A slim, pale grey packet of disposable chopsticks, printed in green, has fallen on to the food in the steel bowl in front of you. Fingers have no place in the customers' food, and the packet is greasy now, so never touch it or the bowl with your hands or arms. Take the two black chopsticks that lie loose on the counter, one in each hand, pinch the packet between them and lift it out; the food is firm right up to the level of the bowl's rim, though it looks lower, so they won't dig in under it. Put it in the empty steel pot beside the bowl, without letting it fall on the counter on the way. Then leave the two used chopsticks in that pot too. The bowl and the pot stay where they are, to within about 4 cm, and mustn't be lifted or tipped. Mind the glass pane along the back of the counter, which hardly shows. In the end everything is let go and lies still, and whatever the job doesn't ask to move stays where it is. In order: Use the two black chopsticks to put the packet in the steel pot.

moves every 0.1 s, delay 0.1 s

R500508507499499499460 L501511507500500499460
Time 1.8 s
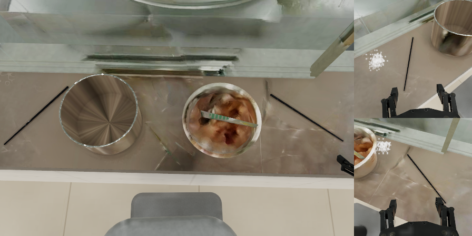C572 R607665283469559574592499539072e597655168 L368666281541557571586501450073e387635170

R500516514497498499460 L501523514501499498460
R500525521495496498466e523485511 L503535523502499497466
R501531526494496497485e529482515 L504542529502500496484
R501538529491494497495 L507547536500501496494
R501540532490493496500 L508549540498501497500
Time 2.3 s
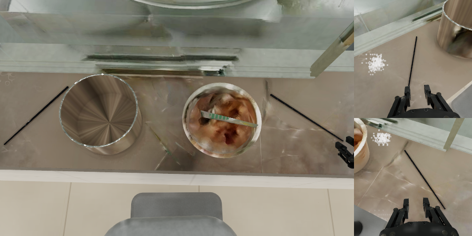C572 R607678295467567567589499545026e608649177 L368683294542553574587499451026e382636179

R501541537489492494500 L507545546493502501500
R500542540488490493500 L503541549489503505500
R504536534486489491500 L502527546483505510500
R508530526485489489500 L499517540478507514500
R514519514486490487500 L503505530478507516500
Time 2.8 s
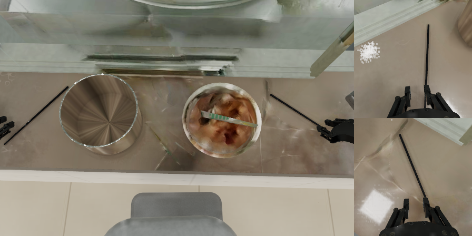C572 R608698312469584544580498560026e624636201 L369700317540573556584495446026e372628206

R519513504486491487500 L506504516478506517500
R521507497485491487500 L505502499479506517500
R522505491485490486500 L503500488480507518500
R520502489486491488500 L499498479483505516500
R516501488487492490500 L496497474486505514500
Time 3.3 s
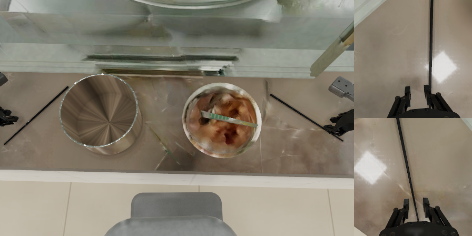C572 R618701310485597517568497573026e628618221 L370702315517597518579497439026e372617226

R514500490489493491500 L495498474489504511500
R511500491491494492500 L497497477492504509500
R509500492494496495500 L499497482495503507500
R507500494496497497500 L500498487496501504500
R504500497498499498500 L501499493
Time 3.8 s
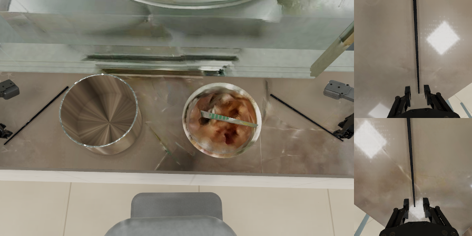C572 R623701306496600503561500580026e627611228 L368701303503600503576500435026e372615225

L500499498
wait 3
R500501500 L499502500
R501502500 L500503500
R500503499 L500504500
R500504499 L500504500
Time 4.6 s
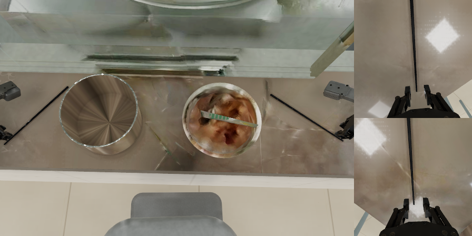C572 R624701306497600503560500580026e626611229 L368701303503600502576499435026e372616225

R500505498 L500503500
R500505498 L500503500
R500504499e499495503 L500503501
R500504499e499494503 L500503501
R502502500 L500503501
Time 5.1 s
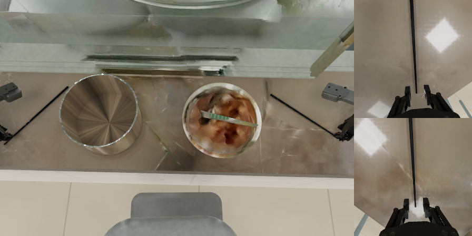C572 R623703306497600502560500580026e626610229 L368703303503600502576499435026e372615225

R501502500 L501503501e501493503
R501503500500499500500 L501503501e501493503
R500504499 L498501501
R501505499 L500502501
R500504499 L500502501
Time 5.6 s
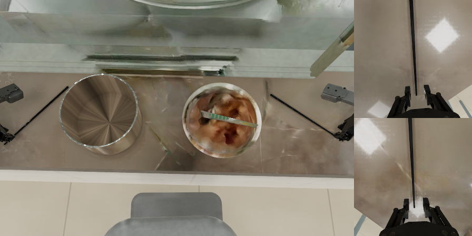C572 R624704306497600502560500580026e626610230 L369704303503600502576499435026e372614226

R501504499 L500503501
R501504499 L500503501500501500500
R500504499 L500503501
R500504499e499494503 L500503501
R500504499e498494503 L500503501
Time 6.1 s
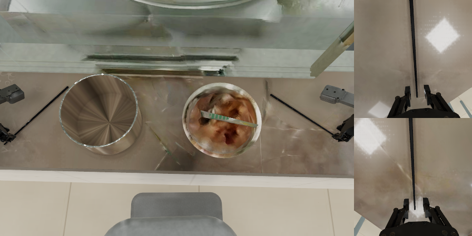C572 R624706305497600502560500580026e626610230 L369706303503600502576499435026e373614227

R502502500 L501503501
R501502501 L501503501
R501503500 L501502501
R501504499 L500502501e501495503
R500504500 L500503502e501494503
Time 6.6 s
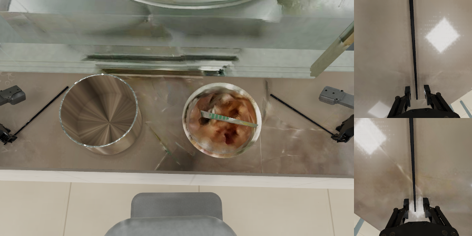C572 R624707305497600502560500580026e625608231 L369707303503600502576499435026e373614227

R500504500 L499502501
R500503500 L500503501
R500503500 L500503500
R500503500 L500503500
R501503500 L500503501
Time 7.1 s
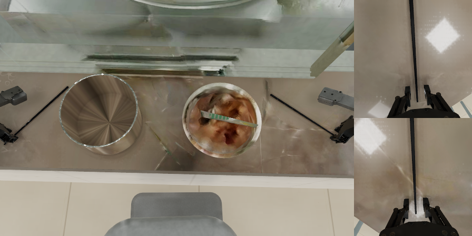C572 R624709305498600502560500580026e625608232 L369709303503600502576499435026e373613228

R501503501 L500503501
R500503501 L500503501
R500504500 L500503501
R500504499 L500503501
R500500500 L500500500
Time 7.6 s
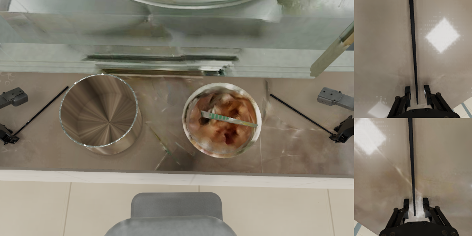C572 R624709306498600502560500580025e625608232 L368710303503600502576499435026e373613229

L500500500
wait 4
L500501500
L500503500
L500504500
L500500500
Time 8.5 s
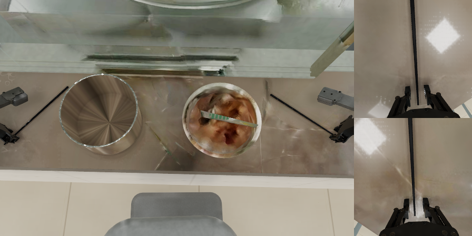C572 R624709306497600502560500580025e625608232 L369710303503600503576500435026e373613229

L500500500
L500499500
hold
hold
hold
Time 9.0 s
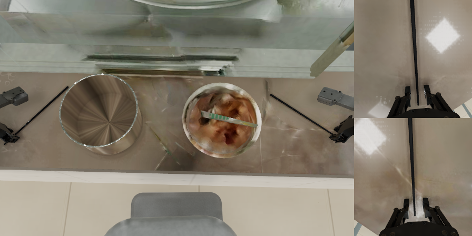C572 R624709306497600502560500580025e625608232 L369710303503600502576499434026e373613229

R500502500500500500474 L500501500500500500474
R500503500500500500474 L500502500500500500474
R500503500500500500486 L500503500500500500486
R500502501 L500503500
R500502500 L500503499
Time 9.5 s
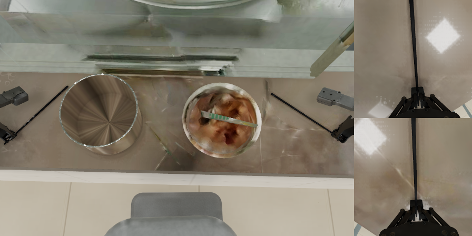C572 R624710306497600502560500580004e625608232 L369711304503600503576500435005e373613229

L500503498
L500503498
L500503498
L500503498
L500503498
L500503498
L500503498
L500503498
L500503498
R500491501502499500496 L500491500502501500496
R500480503504498500496 L501478502504502500496
R495475513511494502496 L506472514512505498496
R491477521518490503496 L510474524519508497496
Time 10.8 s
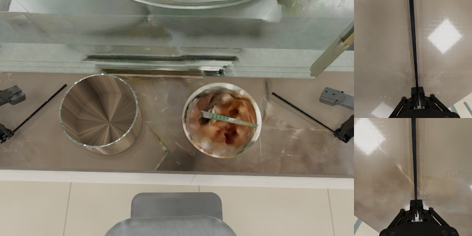C572 R624705307497600508556495583004e626613226 L369704306502599510573505431005e372617223

R484482523521488504496 L515478527523511496496
R478484524522487505496 L518478529525512496496
R477484522523487504496 L520479526525512497496
R479485519523488503496 L520479524525512498496
R481486514524488502496 L521479521525512498496
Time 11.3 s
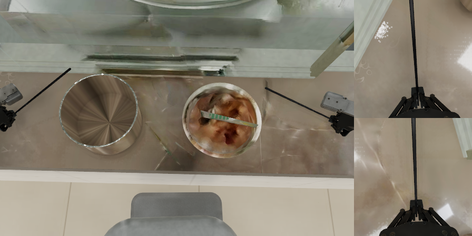C572 R615698317485589543536465586004e626634209 L376694319512587549557534425005e372633207

R485487509523489501496 L520478518525512499496
R487485503523491500496e481530466 L520476515525511501496
R489483499523491498496 L521476513525511501496
R490481493523492496496 L524475509524511502496
R491479491523493496496 L524474507524510503496
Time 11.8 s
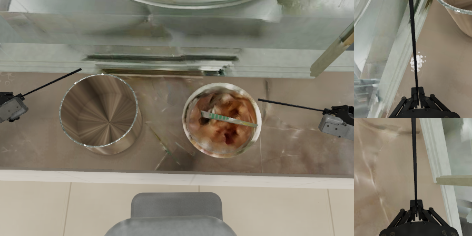C572 R609690319475564572519430569004e616651192 L387682328523558578539568438005e378647196

R489475487523493495496 L528471506524511503496
R488473485523493493496 L530471504524511503496
R483470484522493493496 L535470502524511503496
R480469484522493493496 L539469500523511503496
R475467485522492492496 L543467499523512503496
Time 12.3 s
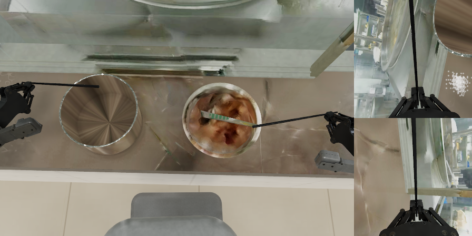C572 R602677312469536588504408539004e603660178 L401667331536525590524591465005e383655190

R472467486522492492496 L546467498523513503496
R468466489521491492496 L548467497523513504496
R466465493521491492496 L550467496523513504496
R465463496521491492496 L551467494523513504496
R464463498521490492496 L551468493523513505496
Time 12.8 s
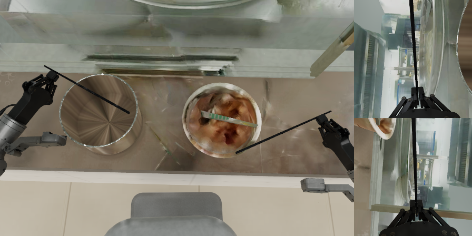C572 R587661306457507590486401501004e589668173 L425651330555493583510599502005e385661194

R464462500521490491496 L552469491523513506496
R465462502521490492496 L551470491523513506496
R466462503520490491496e506508517 L550472491523513507496
R467463504520491490496e516501515 L550474491523512507496
R468466503519491488496 L550476491523512507496
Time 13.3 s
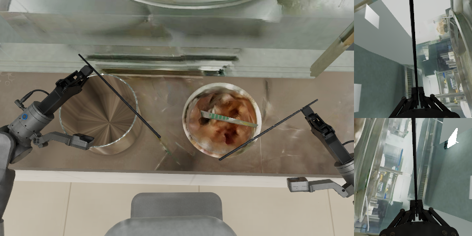C572 R569643305441484579474411462004e585677181 L452637326575472560500591541005e387667208

R470466502519491488496 L551477491523512508496
R472467502520491487496 L552478493523511508496
R472469502520490486496e530493526 L553479493523511508496e520510548
R474472501519490485496e535488525 L555481494523512508496e523506551
R474477500518491483496 L556481494523512509496
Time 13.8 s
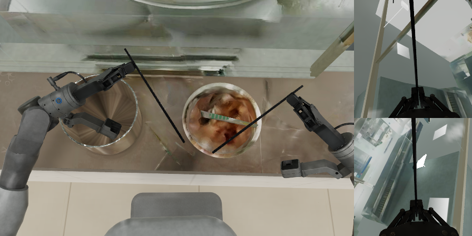C572 R553627305422475558465440428004e596675195 L481627322591469527498563577005e395671232

R474480499518491482496 L558483495523511510496
R474482498519490482496 L560484495523511509496
R474487497518490482496 L562486494523512509496
R474491497517490481496 L562487493522512510496
R476495497516491482496e527472524 L556490494520510509496
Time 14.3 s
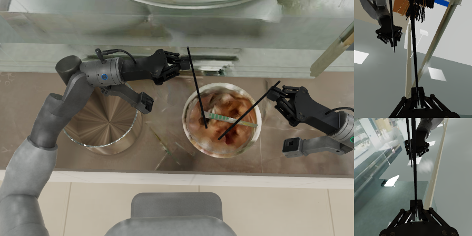C572 R541621304409485539465475410004e609668208 L509623320598482501505532595005e406667256

R479497498514492485496e523472521 L549492494518509508496
R483501498511493488496 L538496495514507507496
R486501498509495490496 L530496496511506505496
R489500498506497493496 L521498497507504504496
R492499498505497495496 L515499497505503503496
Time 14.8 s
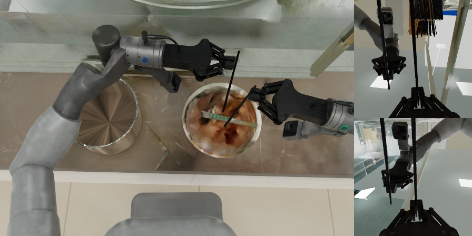C572 R532622303404500526474501404004e618657217 L529621319599498485515508599005e417656272

R495498498503498498496 L507499498503501501496
R498498500 L503498499
hold
hold
R500498500
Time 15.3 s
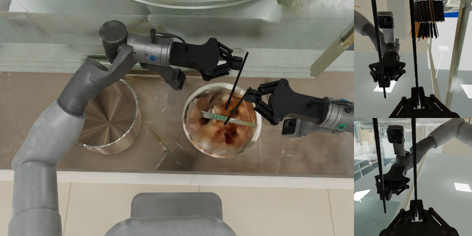C572 R531622302403502524476505403004e619656218 L532621318599500484516505599005e419654274

R500498500
hold
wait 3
R501501500 L500501500
R501502501 L501502499
R502502502 L501503499
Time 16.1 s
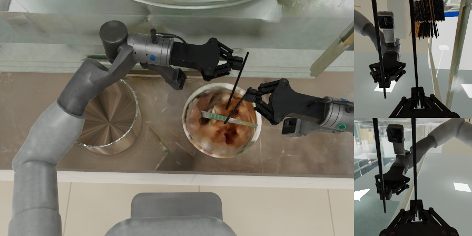C572 R531621302403501524476505403004e618656218 L532621318599500484516505599005e419654274

R502503502 L501503499
R502503501 L501504499
R502503501 L502504498
R502503501 L502504498
R502503502 L502504498
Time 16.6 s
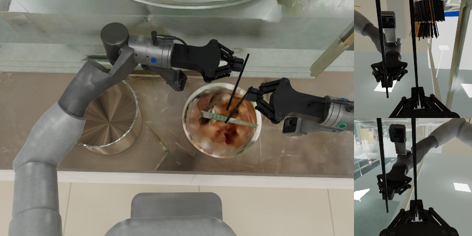C572 R532622303403501524476506403004e618656218 L533622318599500484516505599005e419655274

R502504501 L501505499
R502504501 L502505498
R502503501 L502504498
R502503502 L502504498
R501504501e503495498 L501505499
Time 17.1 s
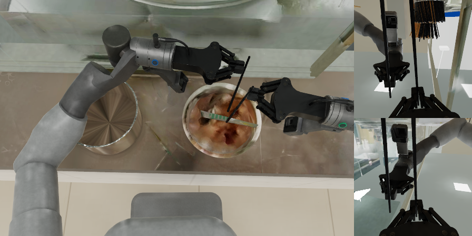C572 R533623304403501524476506403004e619656218 L533623317599500484516505599005e419656273

R501505501e503495497 L501506499
R500506500 L500505500
R500500500500500500496 L500500500
L500500500
hold
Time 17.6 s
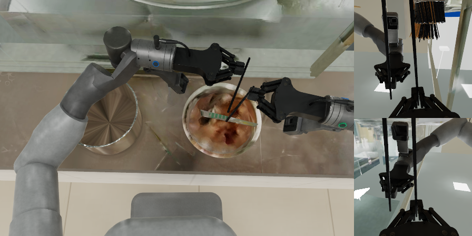C572 R533623304403500524476506403004e619655218 L534624317599500484516505599005e419656273

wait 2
L500502500
L500503500
L500503500
L500503500
L500504500
L500505500
L500505500
L500505500
L499505500
L499505500
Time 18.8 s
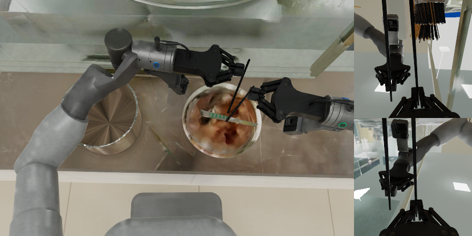C572 R533623304403500524476506403004e619655218 L534625317599500484516505599005e419657273

L499505501
L500505500
L500505501
L499505501
L499505501
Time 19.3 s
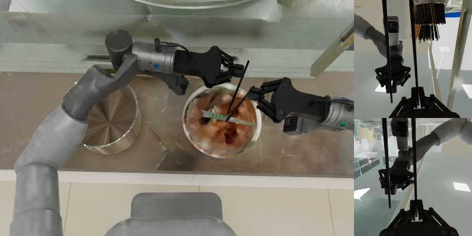C572 R533623304403500524476506403004e619655218 L534626317599500483517505599005e419657272

L500506501
L500500500
L500500500500500500496
hold
hold
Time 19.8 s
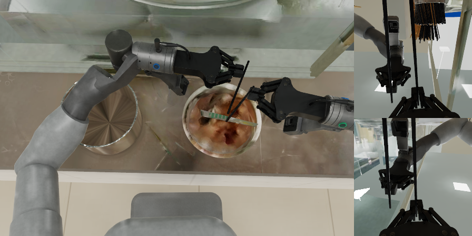C572 R533623304403501524476506403004e619655218 L534626317599500483517505598005e419657272

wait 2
R500499500
R500497500
R498497498
R497496497
R496498496500500500496
R497501496
R498501497
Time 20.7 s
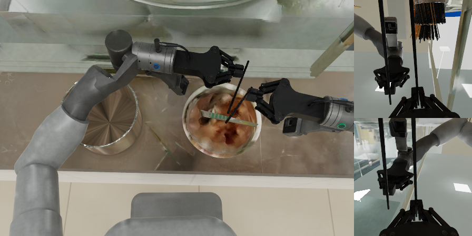C572 R532623303403502524476505403004e619655217 L534626317599499483517504598005e419657272

hold
hold
R500498499
R500498499
Re502496500
Re502496500
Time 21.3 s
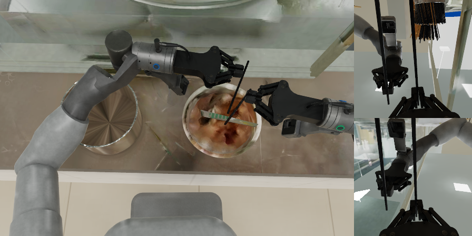C572 R531623302403501524476505403004e619655217 L534626317599499483517504598005e419657272

hold
R500500500
R500502500
R500502500
R500503500
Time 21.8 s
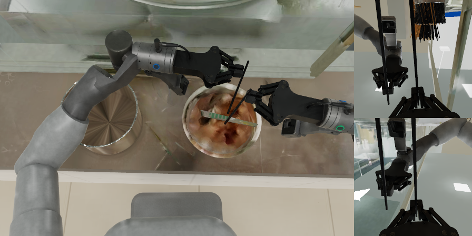C572 R531624302403501524476506403004e619655216 L534626317599499483517504598005e419657272

R500503500
R500503500
R500504500
R500504500
R500504500
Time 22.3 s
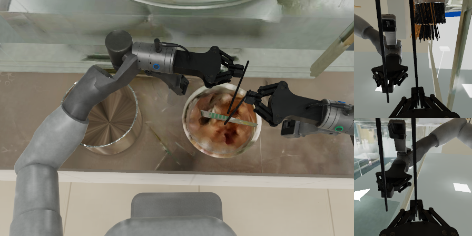C572 R531624302403501524476506403004e619655216 L534626317599499483517504598005e419657272

R500500500
hold
hold
hold
hold
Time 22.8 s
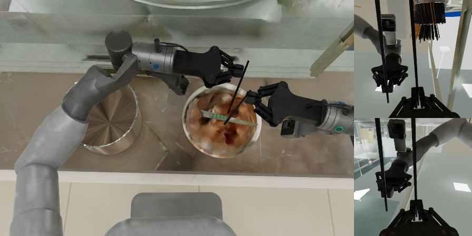C572 R531624302403501524476506403004e619655216 L534626317599499483517504598005e419657272

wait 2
R500501502 L499500499
R500501503 L499501497
R501501505 L499501496
R502501506 L498501495
R502501506 L498501495
R502501506 L498501495
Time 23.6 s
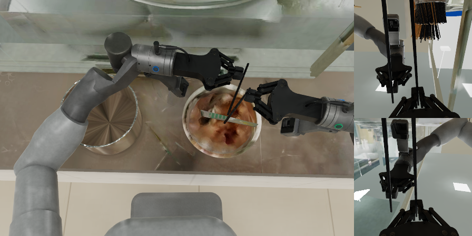C572 R531624303403501524476506403004e620654217 L533626315599499483517504599005e419658272

R502501506 L498501496
R502501505 L498501496
R506501520492500502496 L502502511492500503496
R511501536484500504496 L505504526485501504496
R513504541482501504496e504485532 L508507533482501504496
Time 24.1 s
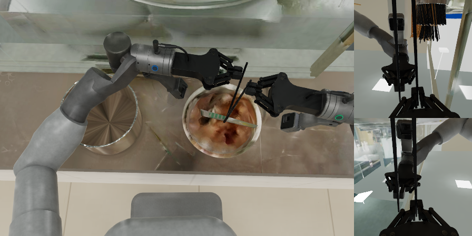C572 R533624311403501523477493403004e620652223 L533627319599499483517515598005e420657273

R512505540483501504496e498493532 L508510535482500504496
R509506532487501503496 L507510527485500504496
R506505524491501502496 L506510520489500504496
R499499498503501499496 L503506508495500502496
R494493476514500496496 L501503499500500501496
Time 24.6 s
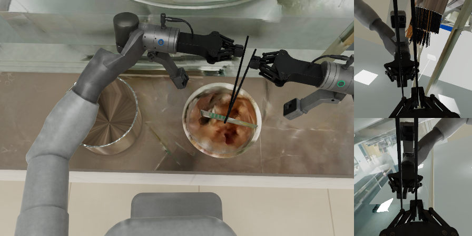C572 R536626322403501523477475406005e620649231 L536630332599500484515536592005e427653277

R491494464519500495496 L499498485507501499496
R490499462519501494496 L496494474512501498496
R492503469515501495496 L494494470514500498496
R494504476511500496496 L494496470514500497496
R497503485507500498496e499503484 L495497476511501498496e482504492
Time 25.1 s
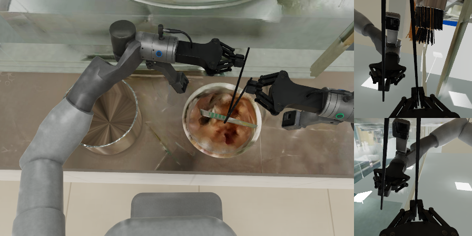C572 R532624306403502523477506403005e623646219 L534627321599500484516517597005e422655275

R498502490505500499496e499502488 L496499482508501499496e485501494
R499499494 L498497491504500500496
R500496497 L500495497
R500489499 L500488500
R500484500 L500482499
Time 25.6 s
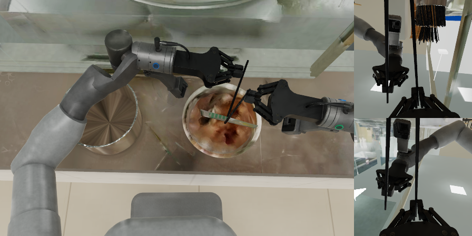C572 R531623302403502523477510403005e623646216 L533626317599501484516511598005e418655273

R500481500 L500477499
R501481500 L500477498
R501484500 L500480498
R501488501 L500485498
R501494501 L500490498
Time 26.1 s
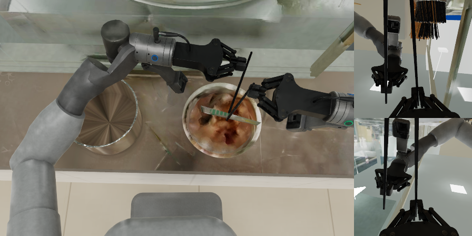C572 R531616302403502523477510403004e624644217 L533619317599501484516511598005e419653275

R501497502 L500493498
R501498502 L500494498
R501499501 L500495498
R501499501 L500497498
R501499501 L500498499
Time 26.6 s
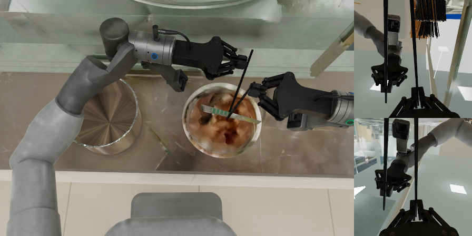C572 R531615302403502523477511403004e624643218 L533617317599501484516510598005e419652275

L500498499
hold
hold
hold
R496498501 L494498500
R490497501500498500496 L488497501500498500496
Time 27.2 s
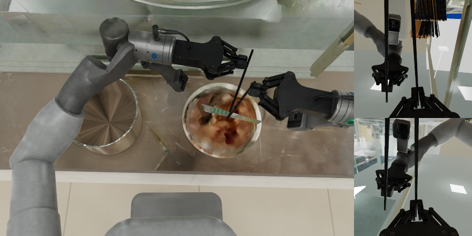C572 R531615303403501524476511403004e624642219 L533617316599500483517510598005e417652274

R480495500500495500496 L478496502500496500496
R474493501500495499496 L471496503500495500496
R468492501501494499496 L464495505500493500496
R464491501501492500496 L459494505500492500496
R466490501501493500496 L462497504500493501496
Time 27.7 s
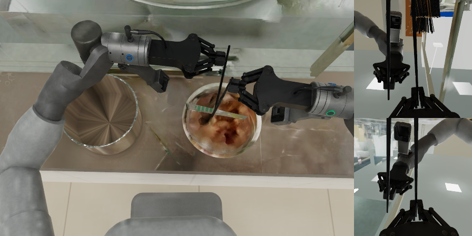C572 R517613303401502515486510402004e624638229 L518613317600499492508510599005e408653269

R470490501501494500496 L467499504499493501496
R479494500501495500496 L476500503499495501496
R486496500501497501496 L483502502500497500496
R493498500 L492502501
R497499500 L497503501
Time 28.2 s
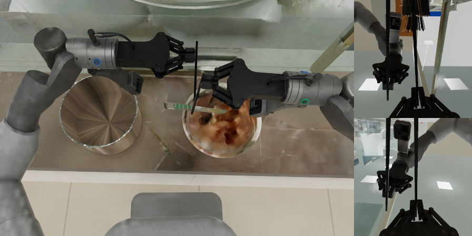C572 R508610303400501508492511401004e618645241 L507612318600500499501510600005e400653263

L499502500
L499502500
L499502501
L499502501
L499502501
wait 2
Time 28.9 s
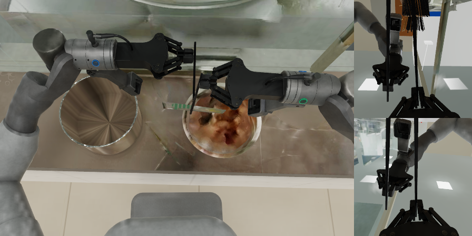C572 R507610303400501508492511401004e617646243 L507612317600500499501510599005e399654262

hold
R495500501500499499496 L494500501500499501496
R489499501500497500496 L487499501500498501496
R480498501500495500496 L477498501500496500496
R473498501500495500496 L470498501500494500496
R466496501500493500496 L463499502500493500496
R462497502500492500496 L458499502500493500496
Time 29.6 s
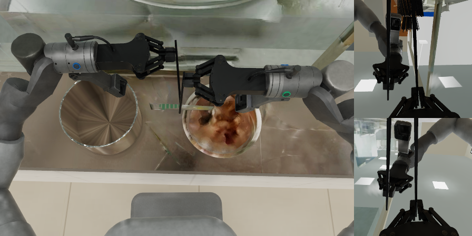C572 R496610304400502500500511401004e610648253 L494611318600500507493510599005e392652254

R460497502500492501496 L456499502500492500496
R459497502500492501496 L456499502500492500496
R459498502500492500496 L457500502500492500496
R460498502500491500496 L457500502500492500496
R460498502500491500496 L457500501500492501496
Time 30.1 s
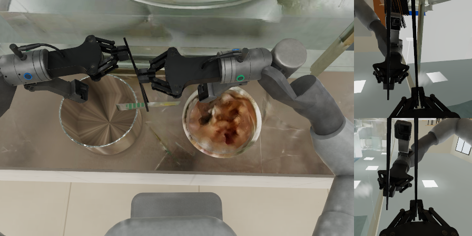C572 R475609305401502486514511402004e593649269 L472611319598499521479510597005e381648239

R460498503500492500496 L456500502500492501496
R460498502500492500496 L456501502500492500496
R460499503500492500496 L456502503499492500496
R460502503500492500496 L457506503499492501496
R461504503500493500496 L457508503500492501496
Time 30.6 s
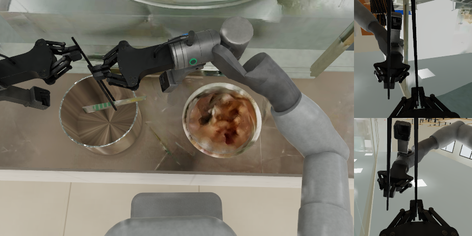C572 R457609306404502473527511404004e577646279 L452610319594499533467510594005e374641224

R471511503500495500496e476491510 L468515503499494501496
R480516502500496500496e486495505 L478520503499495500496e499501485
R491515501 L489517501e501506491
R496511500 L496514500
R499506499 L499507500
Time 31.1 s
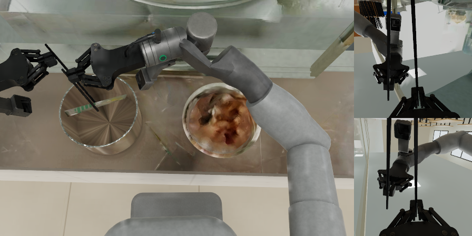C572 R446615306406502466534511406004e567643283 L439617319591500541459510591005e372637215

R500504500 L500502500
hold
hold
hold
hold
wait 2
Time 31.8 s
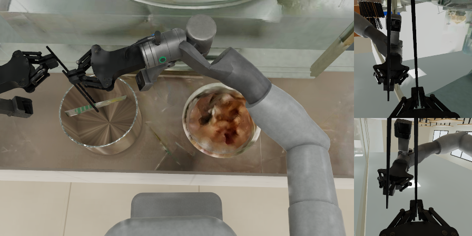C572 R446616306406502466534511406004e567644283 L439618319591500541459510591005e372638215

hold
hold
hold
hold
hold
R500504500 L500504500
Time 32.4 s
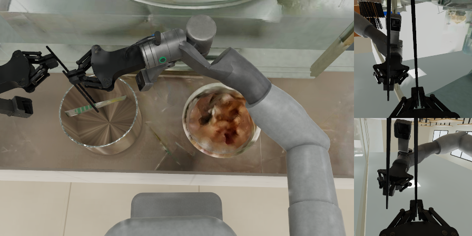C572 R446616306406502466534511406004e567644282 L439618319591500541459510591005e373638215

R500508500 L500509500
R501515500 L500517500
R501520500 L500521500
R500525500 L500527500
R500528500 L500530499
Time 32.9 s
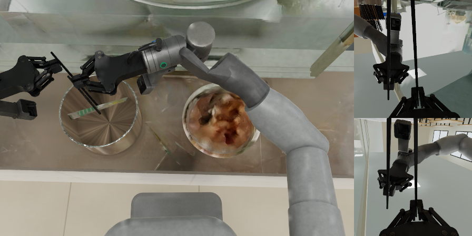C572 R446623306406502466534511407004e568647281 L439624319591499541459509591005e373640214

R501530500 L500531500e500502496
R501530500 L500531500e500499497
R500530500 L500532500
R500530501 L500532500
R500526501e504503498 L500528500
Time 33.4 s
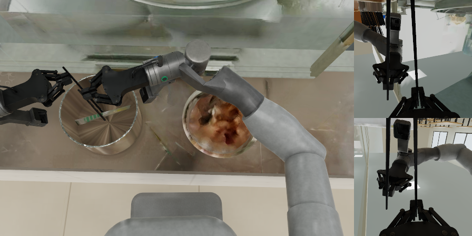C572 R446639306406502466534511407004e569653278 L439640319591499541459509591005e374643213

R500522501e504500499 L500523500
R500517501 L500517500
R500512501 L500514500e500499501
R500508501 L501510500e499496501
R500505501 L501507500
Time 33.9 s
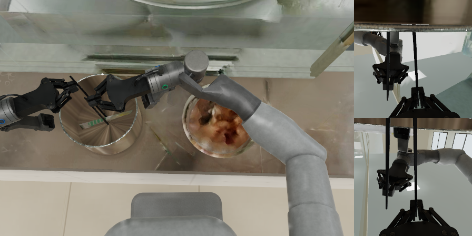C572 R446647306406502466534511407004e570654277 L439648319591499541459510591005e375645213

R501503499 L500504502
R501502498 L499503503
R501501496e506497500 L498502504
R501500494e506496500 L498502505
R502499494 L498501505
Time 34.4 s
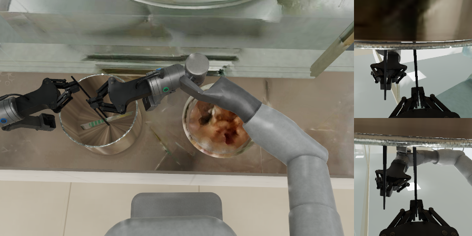C572 R446649306406502467533510406004e571655277 L439650320591499541460510591005e375646214

R501498495 L498501505
R500499497 L498501503
R500499498
hold
hold
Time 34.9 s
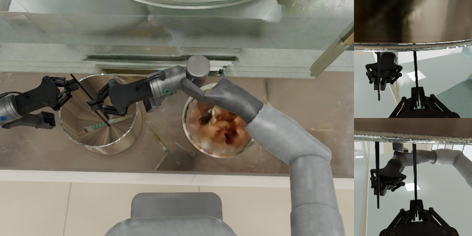C572 R447648304406502466534511406004e571653277 L439650321591499541460510591005e375646215

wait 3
R501495505498500499496 L493498500498499500496
R503491510497500497496 L485496499496498499496
R495487520493503493496 L481496504492496498496
R487485527488505490496 L481499509488495496496
R482491530486508489496 L484503513486494495496
R481498533485510488496 L486508516486493494496
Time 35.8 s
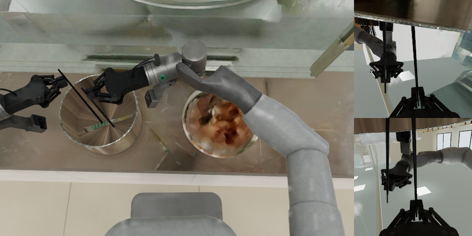C572 R443645314405511472527489404004e567649281 L430649324588501547455528585005e374643214

R485506532485512490496 L489513515486493494496
R488511533485513491496 L490515514487493494496e500501502
R496518531484514492496 L491518511488494493496
R500519530484516494496 L491520510488495493496
R505520525486514496496 L492518508490495494496
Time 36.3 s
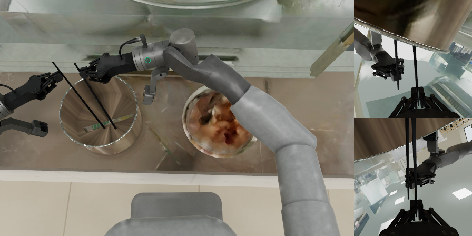C572 R438652331403523492498459409004e561647282 L425657331582502557451552570005e374644214

R508519519488512497496e504509496 L493515507492496495496
R509515515491510499496 L494513504493497496496
R509513511493508499496 L495510503495497497496
R506508507495505500496 L497506502497498498496
R504503504497503500496 L498505501
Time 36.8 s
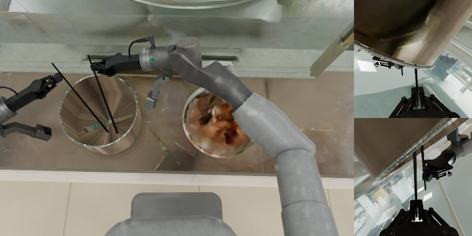C572 R441660338403526504482446418004e562651280 L422663333579503561451562561005e375647214

R502501502 L499502501
hold
hold
hold
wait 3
R500500500500500500526 L500500499499500500526
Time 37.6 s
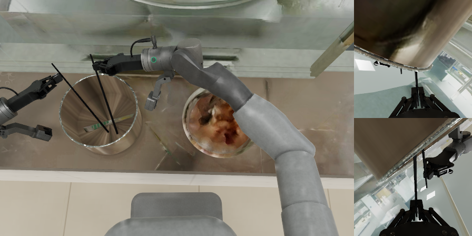C572 R442660338404526505481444419004e562652280 L422663333579503561451562561005e375647214

R500500500500500500526 L500500499499500500526
R501500500500500500540 L499500500500500500540
R501500500500500500526 L499500500500500500526
R501500500500500500515 L499500499500500500515
hold
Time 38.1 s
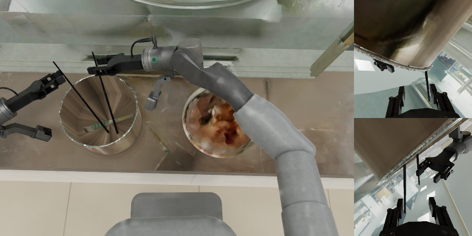C572 R442660338404526505481444419050e563652280 L421664333579503561451563560050e375646214

R507497500 L495498496
R512495499 L490497493
R517488499 L485493490
R518482498 L483488489
R517467500 L485475490
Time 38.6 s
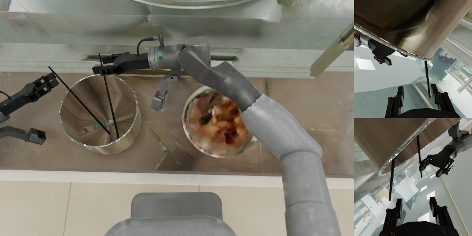C572 R447657338404526505481444419051e567652280 L417661330579502561451563561051e374643211

R515455500 L488464490
R511453500 L492463492
R508460501 L493467494
R504477501e506487504 L496482497
R502491501e505491502 L498494499
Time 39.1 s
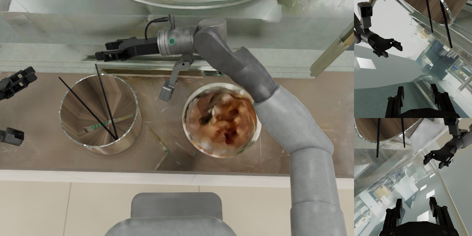C572 R453638337403525504482444420051e570646281 L412644326579503561451563561051e373638207

L499502500
hold
hold
hold
hold
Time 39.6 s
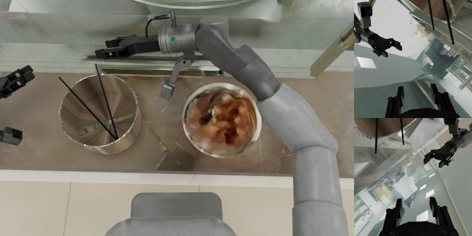C572 R453639338404526505481444419051e571645281 L412644326579503561451563561051e373638206

hold
hold
hold
hold
hold
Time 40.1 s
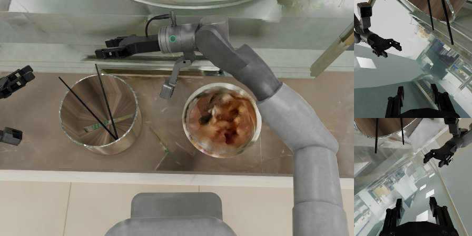C572 R453638338404526505481444419051e571645282 L412644326579503561451563560051e373638206

hold
hold
hold
hold
hold
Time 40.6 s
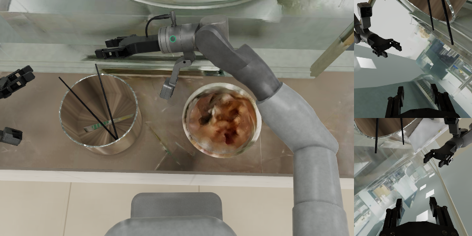C572 R453638338404526505481444419051e571645282 L412644326579503561451563560051e373638206

done
